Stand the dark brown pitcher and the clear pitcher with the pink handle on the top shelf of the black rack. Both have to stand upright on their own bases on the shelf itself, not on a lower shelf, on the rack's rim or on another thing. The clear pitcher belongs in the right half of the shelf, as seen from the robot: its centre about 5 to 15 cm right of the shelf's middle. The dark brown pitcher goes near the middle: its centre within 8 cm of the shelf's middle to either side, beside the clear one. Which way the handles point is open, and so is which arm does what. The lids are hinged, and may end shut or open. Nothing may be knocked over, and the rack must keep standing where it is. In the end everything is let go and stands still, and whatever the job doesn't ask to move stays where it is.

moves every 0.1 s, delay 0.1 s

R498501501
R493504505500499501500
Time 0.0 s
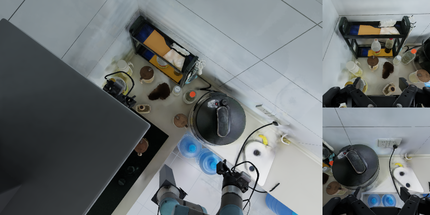C586 R584760203530587540580500440088 L463763289528588538579501439087

R485510512499498502500
R475517519499497503500
R463524526498496504500
R451530532497494504500
R440536536496493504500
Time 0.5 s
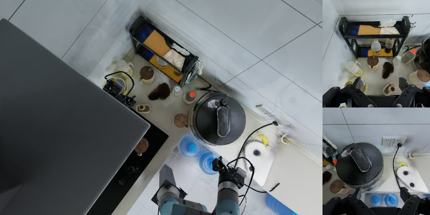C586 R578763207527588540581502442088 L463763289528588538579501439087

R429542537496492505500
R418547536495491504500
R409551533495490504500
R402554529495489503500
R396556523495489502500
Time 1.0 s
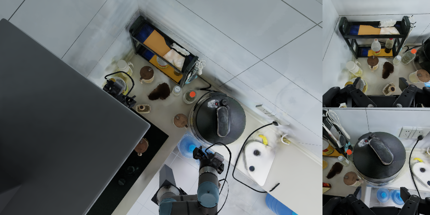C586 R556776218519590538586503449088 L463763289528588538579501439087

R393558515495488501500
R391558507496488500500
R391559498496488499500
R393558490497487499500
R397557482499487498500
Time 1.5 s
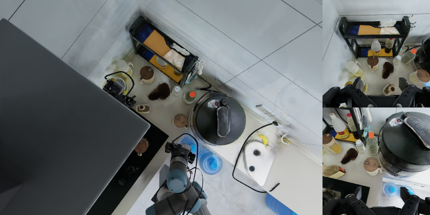C586 R524793223513592536592502460088 L463763289528588538579501439087

R402555476500487497500
R408553471502487497500
R416550467503487497500
R423547465504488498500
R432543464504488498500
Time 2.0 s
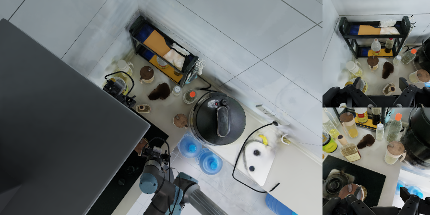C586 R495809216511592537596500473088 L463763289528588538579501439087

R440539464504489499500
R448535466505490499500
R456530469505491500500
R464525473504492500500
R472520478504493500500
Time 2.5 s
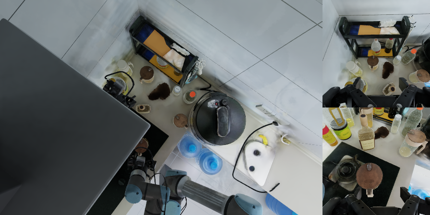C586 R477821206507590542599500484088 L463763289528588538579501439087

R481514484503495500500
R488509490502497500500
R494505495
R497503497
R499502499
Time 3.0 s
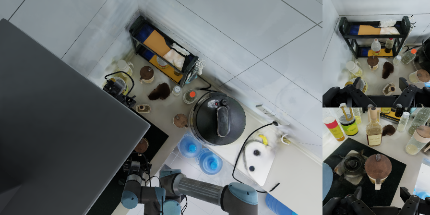C586 R471825201505589545599500488088 L463763289528588538579501439087

hold
hold
hold
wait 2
R500505502500500500468
R500510504500500500468
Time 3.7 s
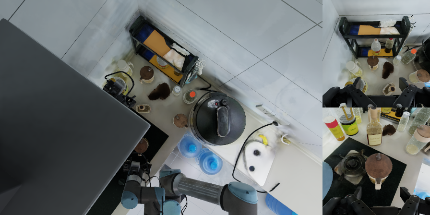C586 R471825201505589545599500489088 L463763289528588538579501439087

R500516506500500500468
R500520508
R500521508500501500477
R500521508500501500491
R500520508
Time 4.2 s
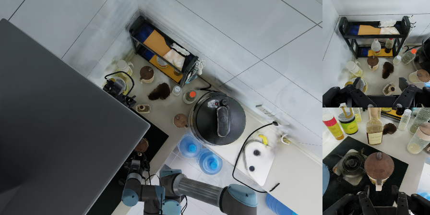C586 R471830203505589545599500488055 L463763289528588538579501439087

R500516506
R500514506
R500513505
R500513505
R500513505
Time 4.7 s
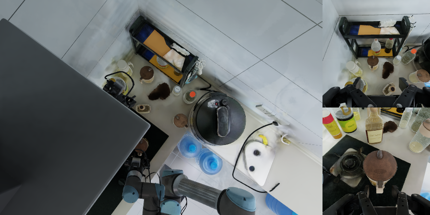C586 R471835205505589545599500488056 L463763289528588538579501439087

R500512505
R500511504
R500510504
R500509503
R500509503
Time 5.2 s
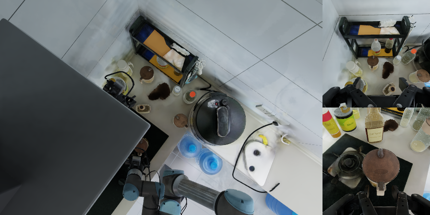C586 R471838206505589545599500488056 L463763289528588538579501439087

R501508503499501500500
R501507503
R501506502
R500506502
R500505502
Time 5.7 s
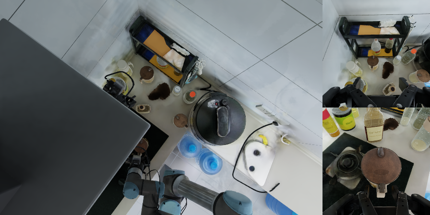C586 R471840207505589545599500487056 L463763289528588538579501439087

R500505502
R500505501
R500504501
R500504501
R500504501
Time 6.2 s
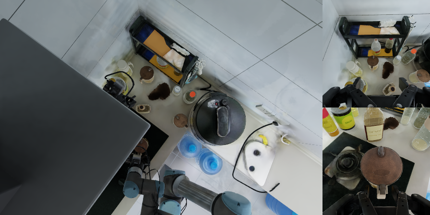C586 R471842208506589545599500487056 L463763289528588538579501439087

R500504501
R500504501
R500505501
R500505502
R500504501
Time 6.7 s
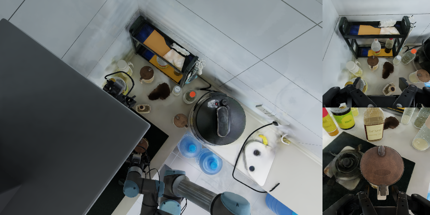C586 R471843208506589545599500487056 L463763289528588538579501439087

R500503501
hold
hold
hold
hold
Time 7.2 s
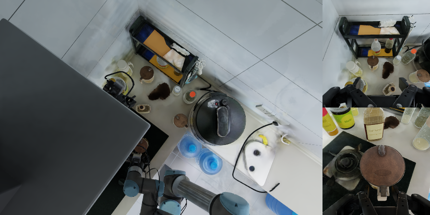C586 R471844208506589545599500487056 L463763289528588538579501439087

R501500500500500500460
R501500500500500500460
R500499500500500500460
hold
R500499500500500500460
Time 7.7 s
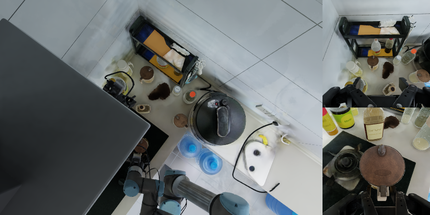C586 R471844208506589545599500487040 L463763289528588538579501439087

R500499500500500500467
R500499500500500500481
R499499500500500500481
R499499500500500500481
hold
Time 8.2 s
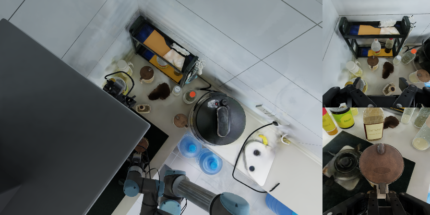C586 R471844208506589544599500487019 L463763289528588538579501439087

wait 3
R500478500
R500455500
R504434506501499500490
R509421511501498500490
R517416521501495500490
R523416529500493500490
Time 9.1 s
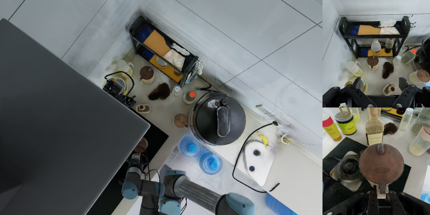C586 R471830209506589545599500488019 L463763289528588538579501439087

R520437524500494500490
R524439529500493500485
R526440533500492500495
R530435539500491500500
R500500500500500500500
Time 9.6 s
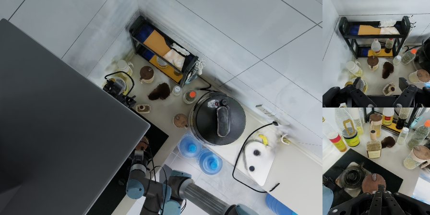C586 R477809218502589545600500494000 L463763289528588538579501439087

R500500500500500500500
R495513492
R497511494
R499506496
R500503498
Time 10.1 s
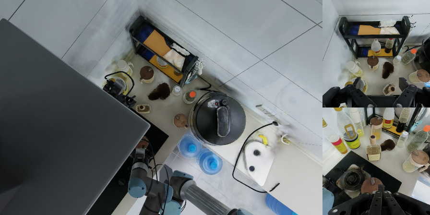C586 R478806219502589545600500496000 L463763289528588538579501439087

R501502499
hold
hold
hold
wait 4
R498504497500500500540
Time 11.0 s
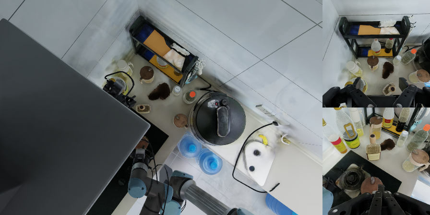C586 R478807219502589545600500495000 L463763289528588538579501439087

R496509493500501500540
R495514490500501500540
R493517488500501500540
R493518487500501500540
R493519486500501500533
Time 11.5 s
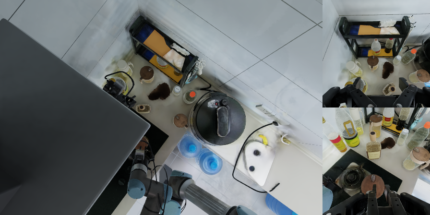C586 R477810217502589545600500495030 L463763289528588538579501439087

R493519486500501500519
R494516488500501500516
R494517488500501500512
R494517488
R494518487
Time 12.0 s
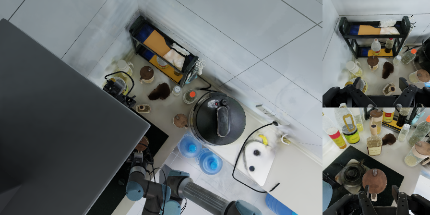C586 R476815213503589545600500494056 L463763289528588538579501439087

R493519486
R493519486500501500500
R493519486
R493519486500502500500
R494516488
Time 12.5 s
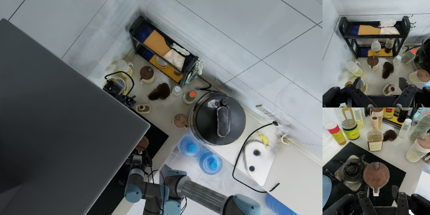C586 R474821209503589545600500493056 L463763289528588538579501439087

R495518491
R495519494
R496522496
R496523497
R496524497
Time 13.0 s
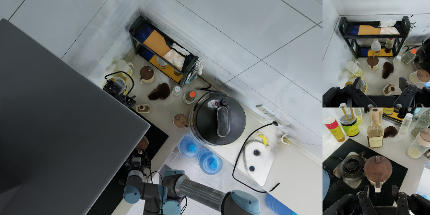C586 R472827207504589545600500492056 L463763289528588538579501439087

R496524498500501500500
R496523498
R496519498
R497518501
R498516503
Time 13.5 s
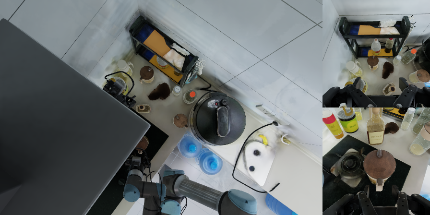C586 R471833206504589545600500491056 L463763289528588538579501439087

R499515504
R500514505
R500513505
R500512505
R500511505
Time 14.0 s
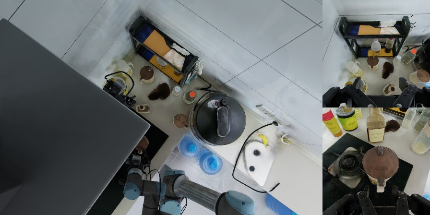C586 R471838207504589545600500491056 L463763289528588538579501439087

R500510504
R500509504
R500509503
R500508503
R500507503
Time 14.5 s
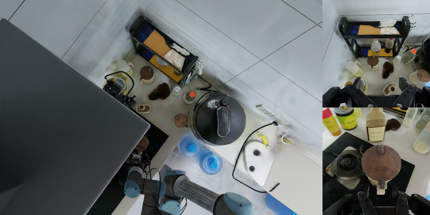C586 R471841208504589545600500491056 L463763289528588538579501439087

R500506502
R500505502
R500505502
R500505502
R499505502
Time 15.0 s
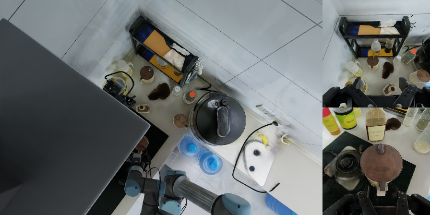C586 R471843209504589545600500491056 L463763289528588538579501439087

R499504501
R499504501
R500504501
R500504501
R500504502
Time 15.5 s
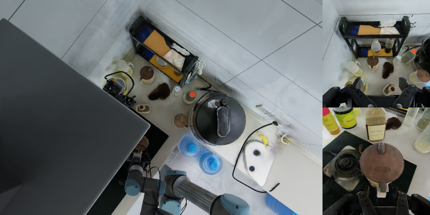C586 R471844210504589545600500491056 L463763289528588538579501439087

R500504502
R499504502
R499503501
R499502500
hold
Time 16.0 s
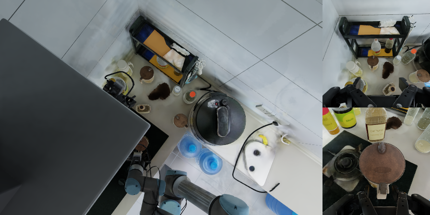C586 R471845210504589545600500491056 L463763289528588538579501439087

hold
hold
R500498501500500500460
R500495503500500500460
R500495503500500500460
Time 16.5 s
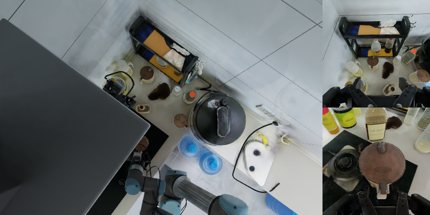C586 R471845210504589545600500491056 L463763289528588538579501439087

R500496503
R500497502500500500460
R500498501500500500467
R499498501501500500481
R499499500501500500481
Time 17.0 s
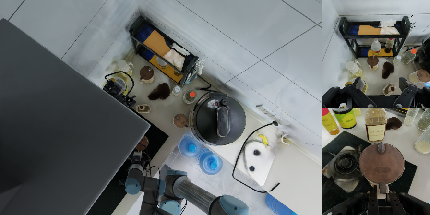C586 R472844211505589545600500491019 L463763289528588538579501439087

R499489500501500500481
R499479500
R500458501
R501440502
R507428509500499501490
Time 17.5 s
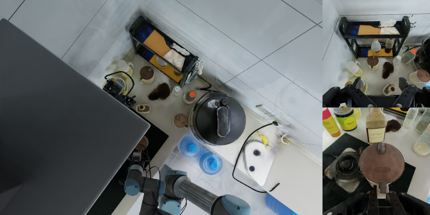C586 R471840211505589545600499491019 L463763289528588538579501439087

R513421517500497501490
R520420526500495501490
R525422533500493500490
R529424538500492500490
R531426542500491500490
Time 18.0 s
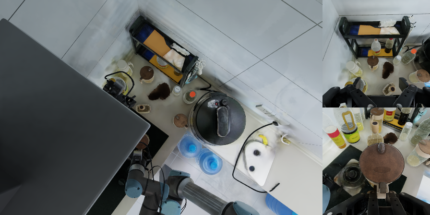C586 R475817216503589546600500494019 L463763289528588538579501439087

R533427544500490500490
R533428545500490500490
R525445535500492500490
R525445535500492500490
R526444536501492501490
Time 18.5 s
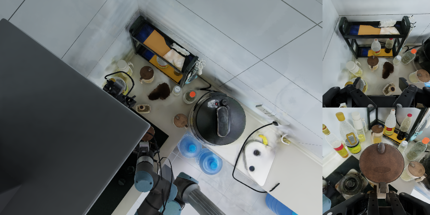C586 R484796229499589545600500504019 L463763289528588538579501439087

R528439539501491501490
R530434543501490501490
R532431545500490500490
R533429546500490500490
R533429546500490500490
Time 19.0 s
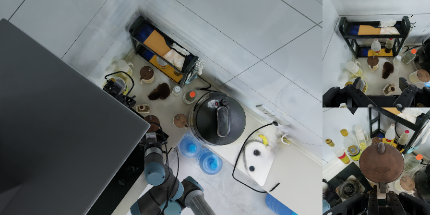C586 R492778240494589545599500513019 L463763289528588538579501439087

R534428546500490500490
R526446535500492500490
R518463524501495500490
R510479514500497500490
R505489507
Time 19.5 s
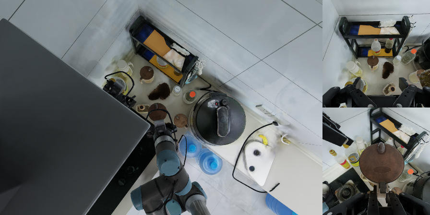C586 R501760252490589544598500522019 L463763289528588538579501439087

R502495503
R501497501
hold
hold
hold
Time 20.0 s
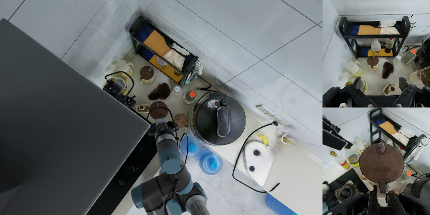C586 R502758253490589544597500523019 L463763289528588538579501439087

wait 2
R499499504
R496494515500499500490
R493486532500498500490
R489478553500496500490
R487472575500494500490
R486471596499493500490
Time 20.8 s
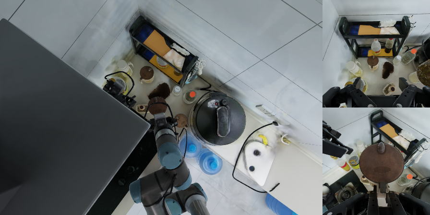C586 R500755260489589544597500524019 L463763289528588538579501439087

R488475615499492500490
R492482630499491500490
R496490604499493500490
R502499610500493500490
R508509614500492500490
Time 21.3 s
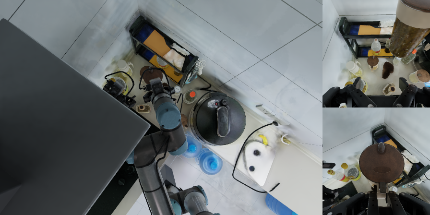C586 R497748292486590542595500532019 L463763289528588538579501439087

R514519622500492500490
R521529624500492500490
R526536617501492500490
R528540603501493500490
R527538583501494500490
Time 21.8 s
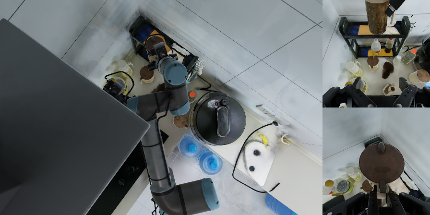C586 R500753327482590541592500539019 L463763289528588538579501439087

R522531561501495500490
R515521539500497500490
R509513522
R505507511
R502504505
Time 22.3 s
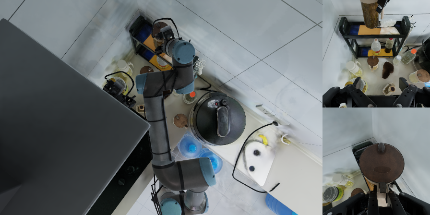C586 R506761345481589541590500543019 L463763289528588538579501439087

R501502502
R501501501
hold
hold
hold
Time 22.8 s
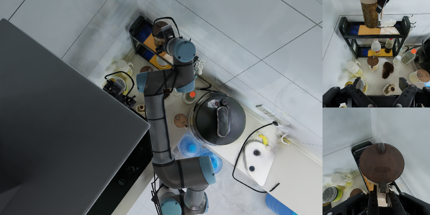C586 R507762346480589540590500544019 L463763289528588538579501439087

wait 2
R499504500
R499508500
R499512500
R500513500
R500512500
R500511499
R500510499
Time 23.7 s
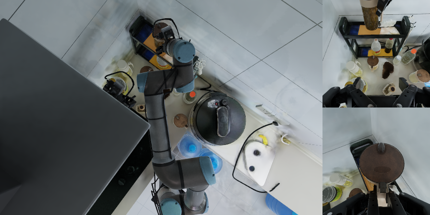C586 R507766346480590540590500544019 L463763289528588538579501439087

R500509499
R500508499
R500507500
R500506500501500501490
R500505500
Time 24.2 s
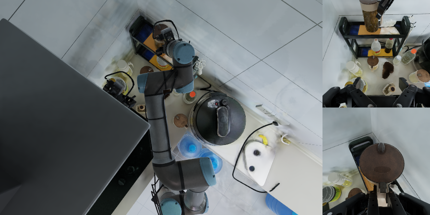C586 R507769346480590540590500544019 L463763289528588538579501439087

R500504499
R500503499
R500503499
R500502499
R500502500
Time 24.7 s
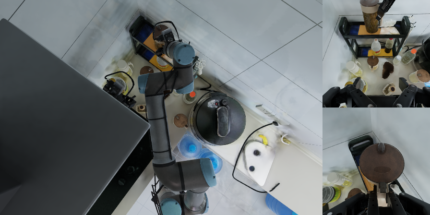C586 R507771346480589540590501544019 L463763289528588538579501439087

R500502500
R500502500
R500502499
R500502499
R500502499
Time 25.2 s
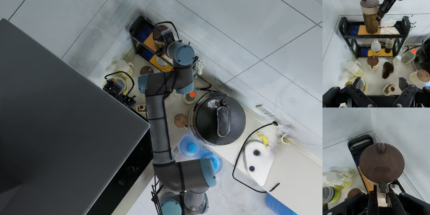C586 R507772346480589541590501544019 L463763289528588538579501439087

R500503499
R500504499
R500504499
R500504499
R500504499
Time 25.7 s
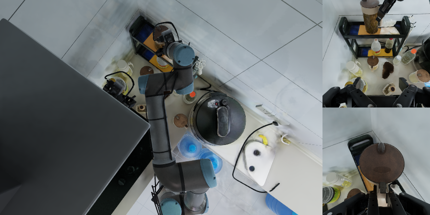C586 R507773346480589541590500544019 L463763289528588538579501439087

R500504499
R500500500
hold
hold
hold
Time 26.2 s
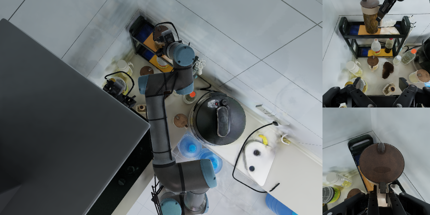C586 R507773346480589541590500544019 L463763289528588538579501439087

hold
hold
hold
R500500500501500500540
R500500500501500500540
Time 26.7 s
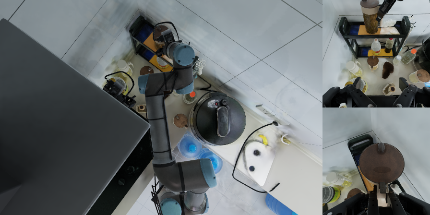C586 R507773346480589541590501544019 L463763289528588538579501439087

R500500500501500500540
R500500499500500500540
R503483492500500500540
R507465486500500500540
R512452475500500500536
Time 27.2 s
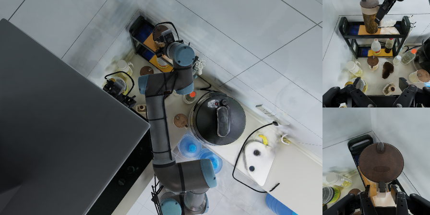C586 R507772345480589541590500544055 L463763289528588538579501439087

R516444467500500500529
R520443459500500500527
R522445454500500500518
R524446451500500500505
R524448449
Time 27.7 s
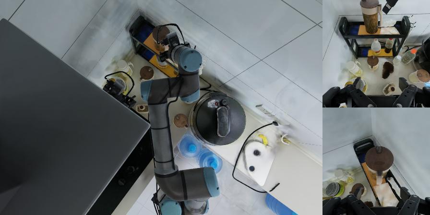C586 R512757336480589541590500543088 L463763289528588538579501439087

R519461461
R513474473
R507485484
R504493492
R502497496
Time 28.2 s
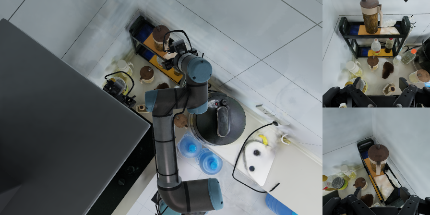C586 R517746325480589542590500543087 L463763289528588538579501439087

R501499498
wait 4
R499501500
R498504499499502500500
R497508497498504501500
R495514494496508501500
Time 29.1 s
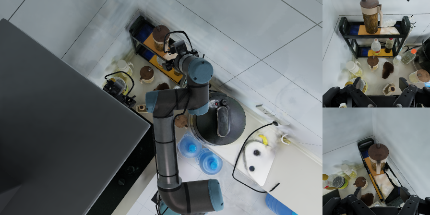C586 R517746324480589541590501543087 L463763289528588538579501439087

R493520491494511502500
R492527488492515502500
R491533485491519502500
R489539482490522501500
R489544478489525501500
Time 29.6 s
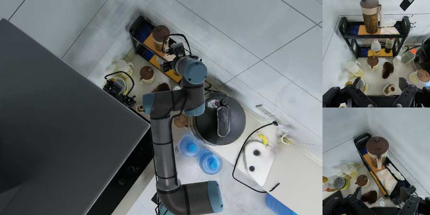C586 R515752321483591537595505531087 L463763289528588538579501439087

R488548474489528501500
R489552470489530500500
R489555466489532499500
R490558463489534498500
R491560459490536497500
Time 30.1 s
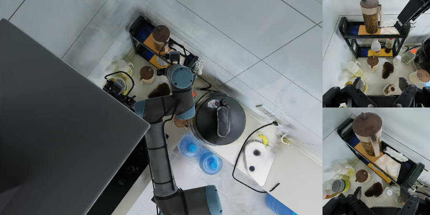C586 R512767313492595530600507502087 L463763289528588538579501439087

R493561456491538496500
R495562453492539495500
R498562450494539494500
R500562448496539493500
R502560446497539492500
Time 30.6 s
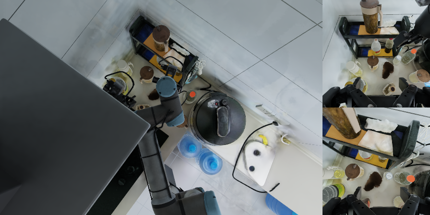C586 R510785300506598520593502463087 L463763289528588538579501439087

R505559445499538491500
R507557444501537490500
R510555444503536489500
R512552445504535489500
R514549446506533489500
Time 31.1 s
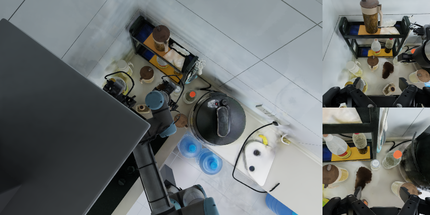C586 R512803283522597513571493430087 L463763289528588538579501439087

R515546448507531489500
R516542451508529489500
R517539454509527490500
R517535457509525490500
R516531461509522491500
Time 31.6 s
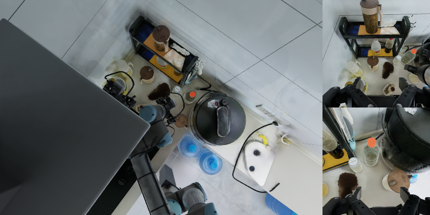C586 R516816268537592510545492411087 L463763289528588538579501439087

R515527465509519492500
R514523470508516493500
R512519475508513494500
R510515480506511495500
R507510486505508497500
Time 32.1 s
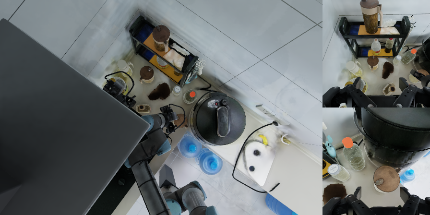C586 R521824258546588510526497403087 L463763289528588538579501439087

R505506491503505498500
R503504495502503499500
R501502498
hold
hold
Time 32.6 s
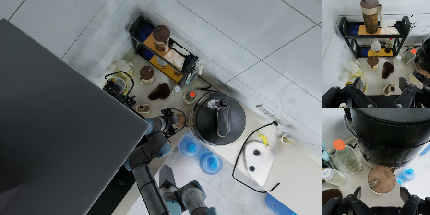C586 R522826255549587510521500402087 L463763289528588538579501439087

hold
hold
R501506500500502499500
R502512500500504497500
R503517500500507496500
R503521500500508495500
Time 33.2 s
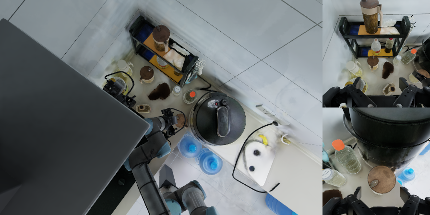C586 R522827255550586510519500402087 L463763289528588538579501439087

R503519500500507496500
R504519500500507496500
R505520500500507496500
R506521500500507496500
R507522500500507496500
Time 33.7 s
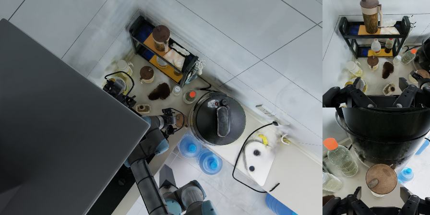C586 R523833255554584506511500401087 L463763289528588538579501439087

R507521500500507497500
R506517500500506497500
R508514500500504498500
R509512500500503499500
R510510500
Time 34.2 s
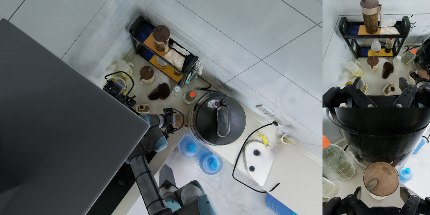C586 R525838255557582503505500400087 L463763289528588538579501439087

R511510500
R511509500
R510508500
R509507500
R508506500
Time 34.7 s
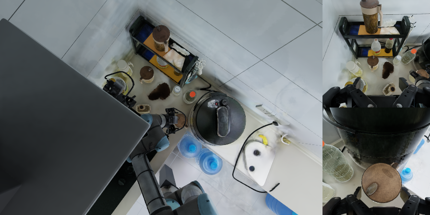C586 R528841255557582502504500400087 L463763289528588538579501439087

R508506500
R507505500
R507505500
R506504500
R506504500
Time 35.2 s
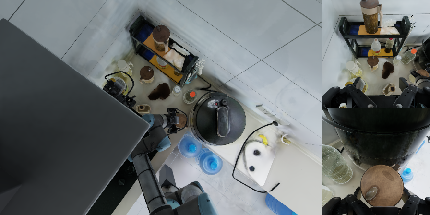C586 R530843255557582502503500400087 L463763289528588538579501439087

R505504500
R505504500
R504503500
R504503500
R504503500
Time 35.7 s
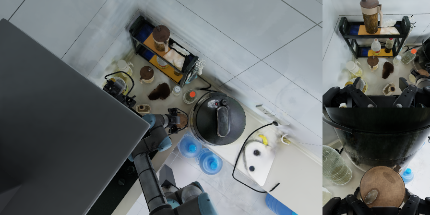C586 R531843255557582502503500400087 L463763289528588538579501439087

R504503500
R504503500
R504503500
R504503500
R504503499
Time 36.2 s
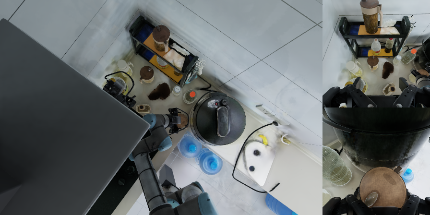C586 R532844255557582502503500400087 L463763289528588538579501439087

R504503499
R503502499
R502502500
hold
hold
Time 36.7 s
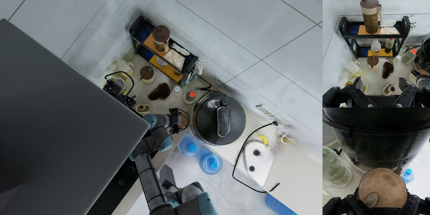C586 R533845255557582502504500400087 L463763289528588538579501439087

hold
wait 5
R500499500500500500460
R500499500500500500460
R500500500500500500460
hold
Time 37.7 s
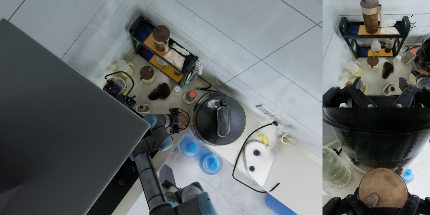C586 R533845255557582502504500400083 L463763289528588538579501439087

R500500499500500500460
R500500499500500500460
R500500499500500500460
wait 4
R500477500
R500454500
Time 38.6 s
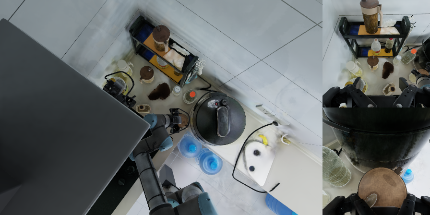C586 R533845255557582502504500400079 L463763289528588538579501439087

R497433507500497500490
R494419514501495500490
R490415524500490500490
R491433522500491500490
R489434528500488500490
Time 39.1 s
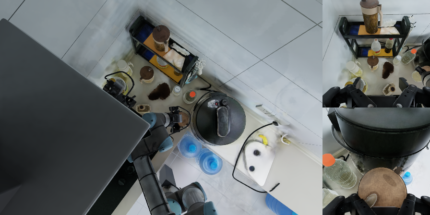C586 R532827257557582504507500400079 L463763289528588538579501439087

R486435535500485500490
R483430543501482500490
R481426549501480500490
R485442539501484500490
R484440540501483499490
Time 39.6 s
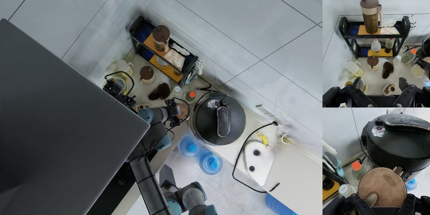C586 R528807268556582513523500403079 L463763289528588538579501439087

R483439542500482499490
R481433547500481499490
R479428551500479499490
R484443540500484500490
R484442541500483500490
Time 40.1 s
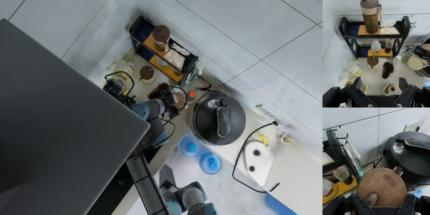C586 R522788281553582523541500409079 L463763289528588538579501439087

R484440542500482500490
R482434547500480500490
R480428551500479500490
R484443540500484500490
R484442541500483500490
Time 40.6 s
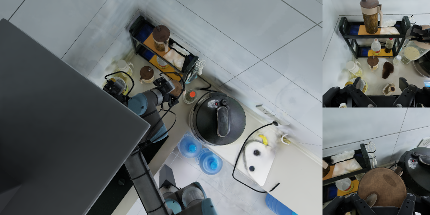C586 R517770294547582533558500418079 L463763289528588538579501439087

R489458529500488500490
R492471520500491500490
R496483512500495499490
R498491507
R499496504
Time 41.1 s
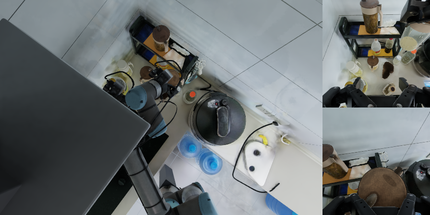C586 R514758302543582538567499426079 L463763289528588538579501439087

R500497503
R500498502
hold
hold
hold
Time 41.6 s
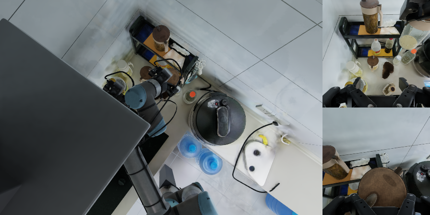C586 R513757303543582538568499426079 L463763289528588538579501439087

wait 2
R501502503500499501490
R503503513499496502490
R507505529498491502490
R514507546498485503490
R520508562498480503490
R527508572499476502490
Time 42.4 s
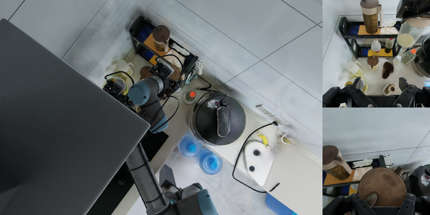C586 R515758309539583540572499431079 L463763289528588538579501439087

R533508577501473501490
R536506575502473500490
R536505567503476499490
R530503552503481498490
R521502535503488499490
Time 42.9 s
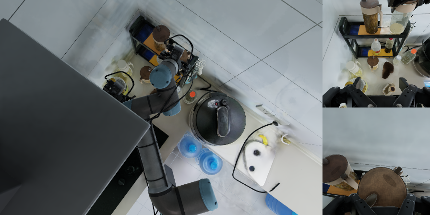C586 R524761330527583548587500452079 L463763289528588538579501439087

R513501520502493499490
R507500511501496500490
R504499505
R502499503
hold
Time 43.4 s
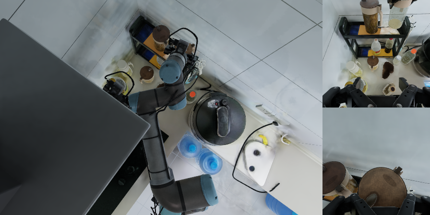C586 R528761337523582552591500459079 L463763289528588538579501439087

hold
hold
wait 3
R500504499
R500508499
R500512499
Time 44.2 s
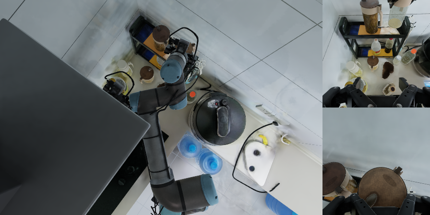C586 R528761337523582552591500460079 L463763289528588538579501439087

R500514499
R500514499
R500512499
R500511499
R500510499
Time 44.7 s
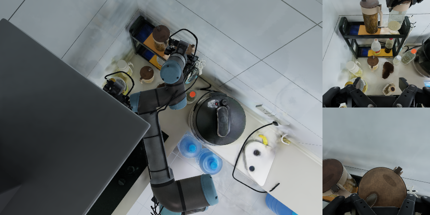C586 R528765337523582552591500460079 L463763289528588538579501439087

R500509499
R500508499
R500507499
R500506499
R500505498
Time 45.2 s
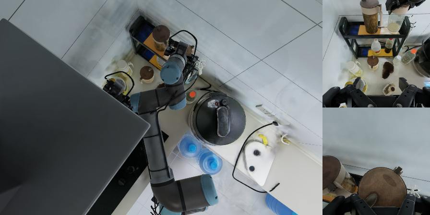C586 R528768337523582552591500460079 L463763289528588538579501439087

R500505498
R500504498
R500504499
R500503499
R500503499501501499490
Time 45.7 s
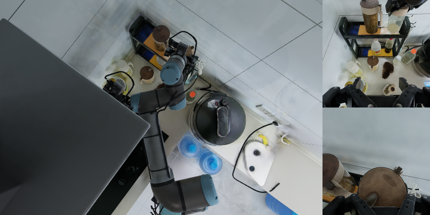C586 R528770337523582552591500459079 L463763289528588538579501439087

R500503499
R500503499
R499503499
R500503499
R500503499
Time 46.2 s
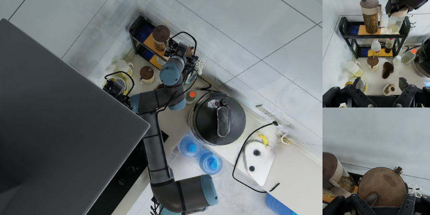C586 R528771337524582552591500459079 L463763289528588538579501439087

R500504499
R499504499
R499503499
R499502499
R499502498
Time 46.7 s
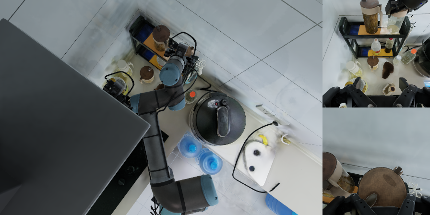C586 R528772337524581553591500459079 L463763289528588538579501439087

R499502498
R499502499
R499502499
R499502499
R500502499
R499502499499500500514
R499502499499500500509
R499501499499500500509
R499501499499500500509
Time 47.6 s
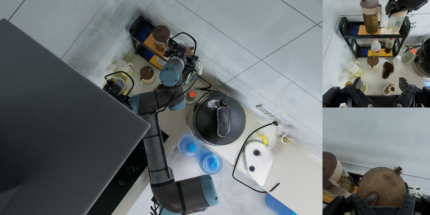C586 R528772337524581553591500459079 L463763289528588538579501439087

R493488485499499500509
R487474471
R481460458
R478451450
R477447446
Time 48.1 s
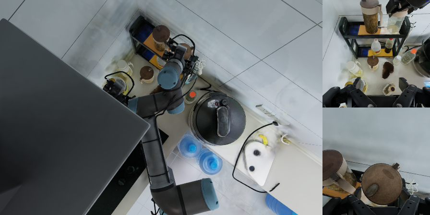C586 R525767332524582552591500459087 L463763289528588538579501439087

R476444444
R476443443
R476442443
R482456456
R488470469
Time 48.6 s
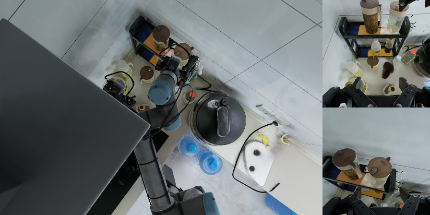C586 R518751316524582552591500459087 L463763289528588538579501439087

R493482482
R497490491
R499495496
R500497498
R500498499
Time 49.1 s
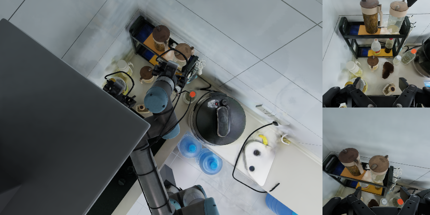C586 R516745310524582552591500459087 L463763289528588538579501439087

hold
hold
hold
hold
hold
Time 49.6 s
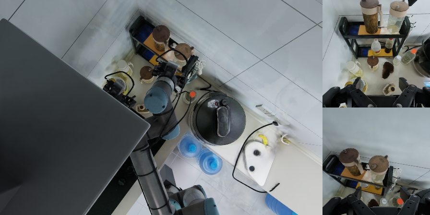C586 R516744309524582552591500459087 L463763289528588538579501439087

hold
hold
hold
hold
hold
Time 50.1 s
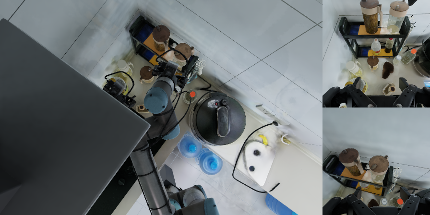C586 R516744310524582552591500459087 L463763289528588538579501439087

hold
hold
hold
hold
hold
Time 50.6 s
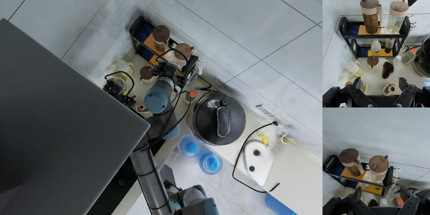C586 R516744310524582552591500459087 L463763289528588538579501439087

done
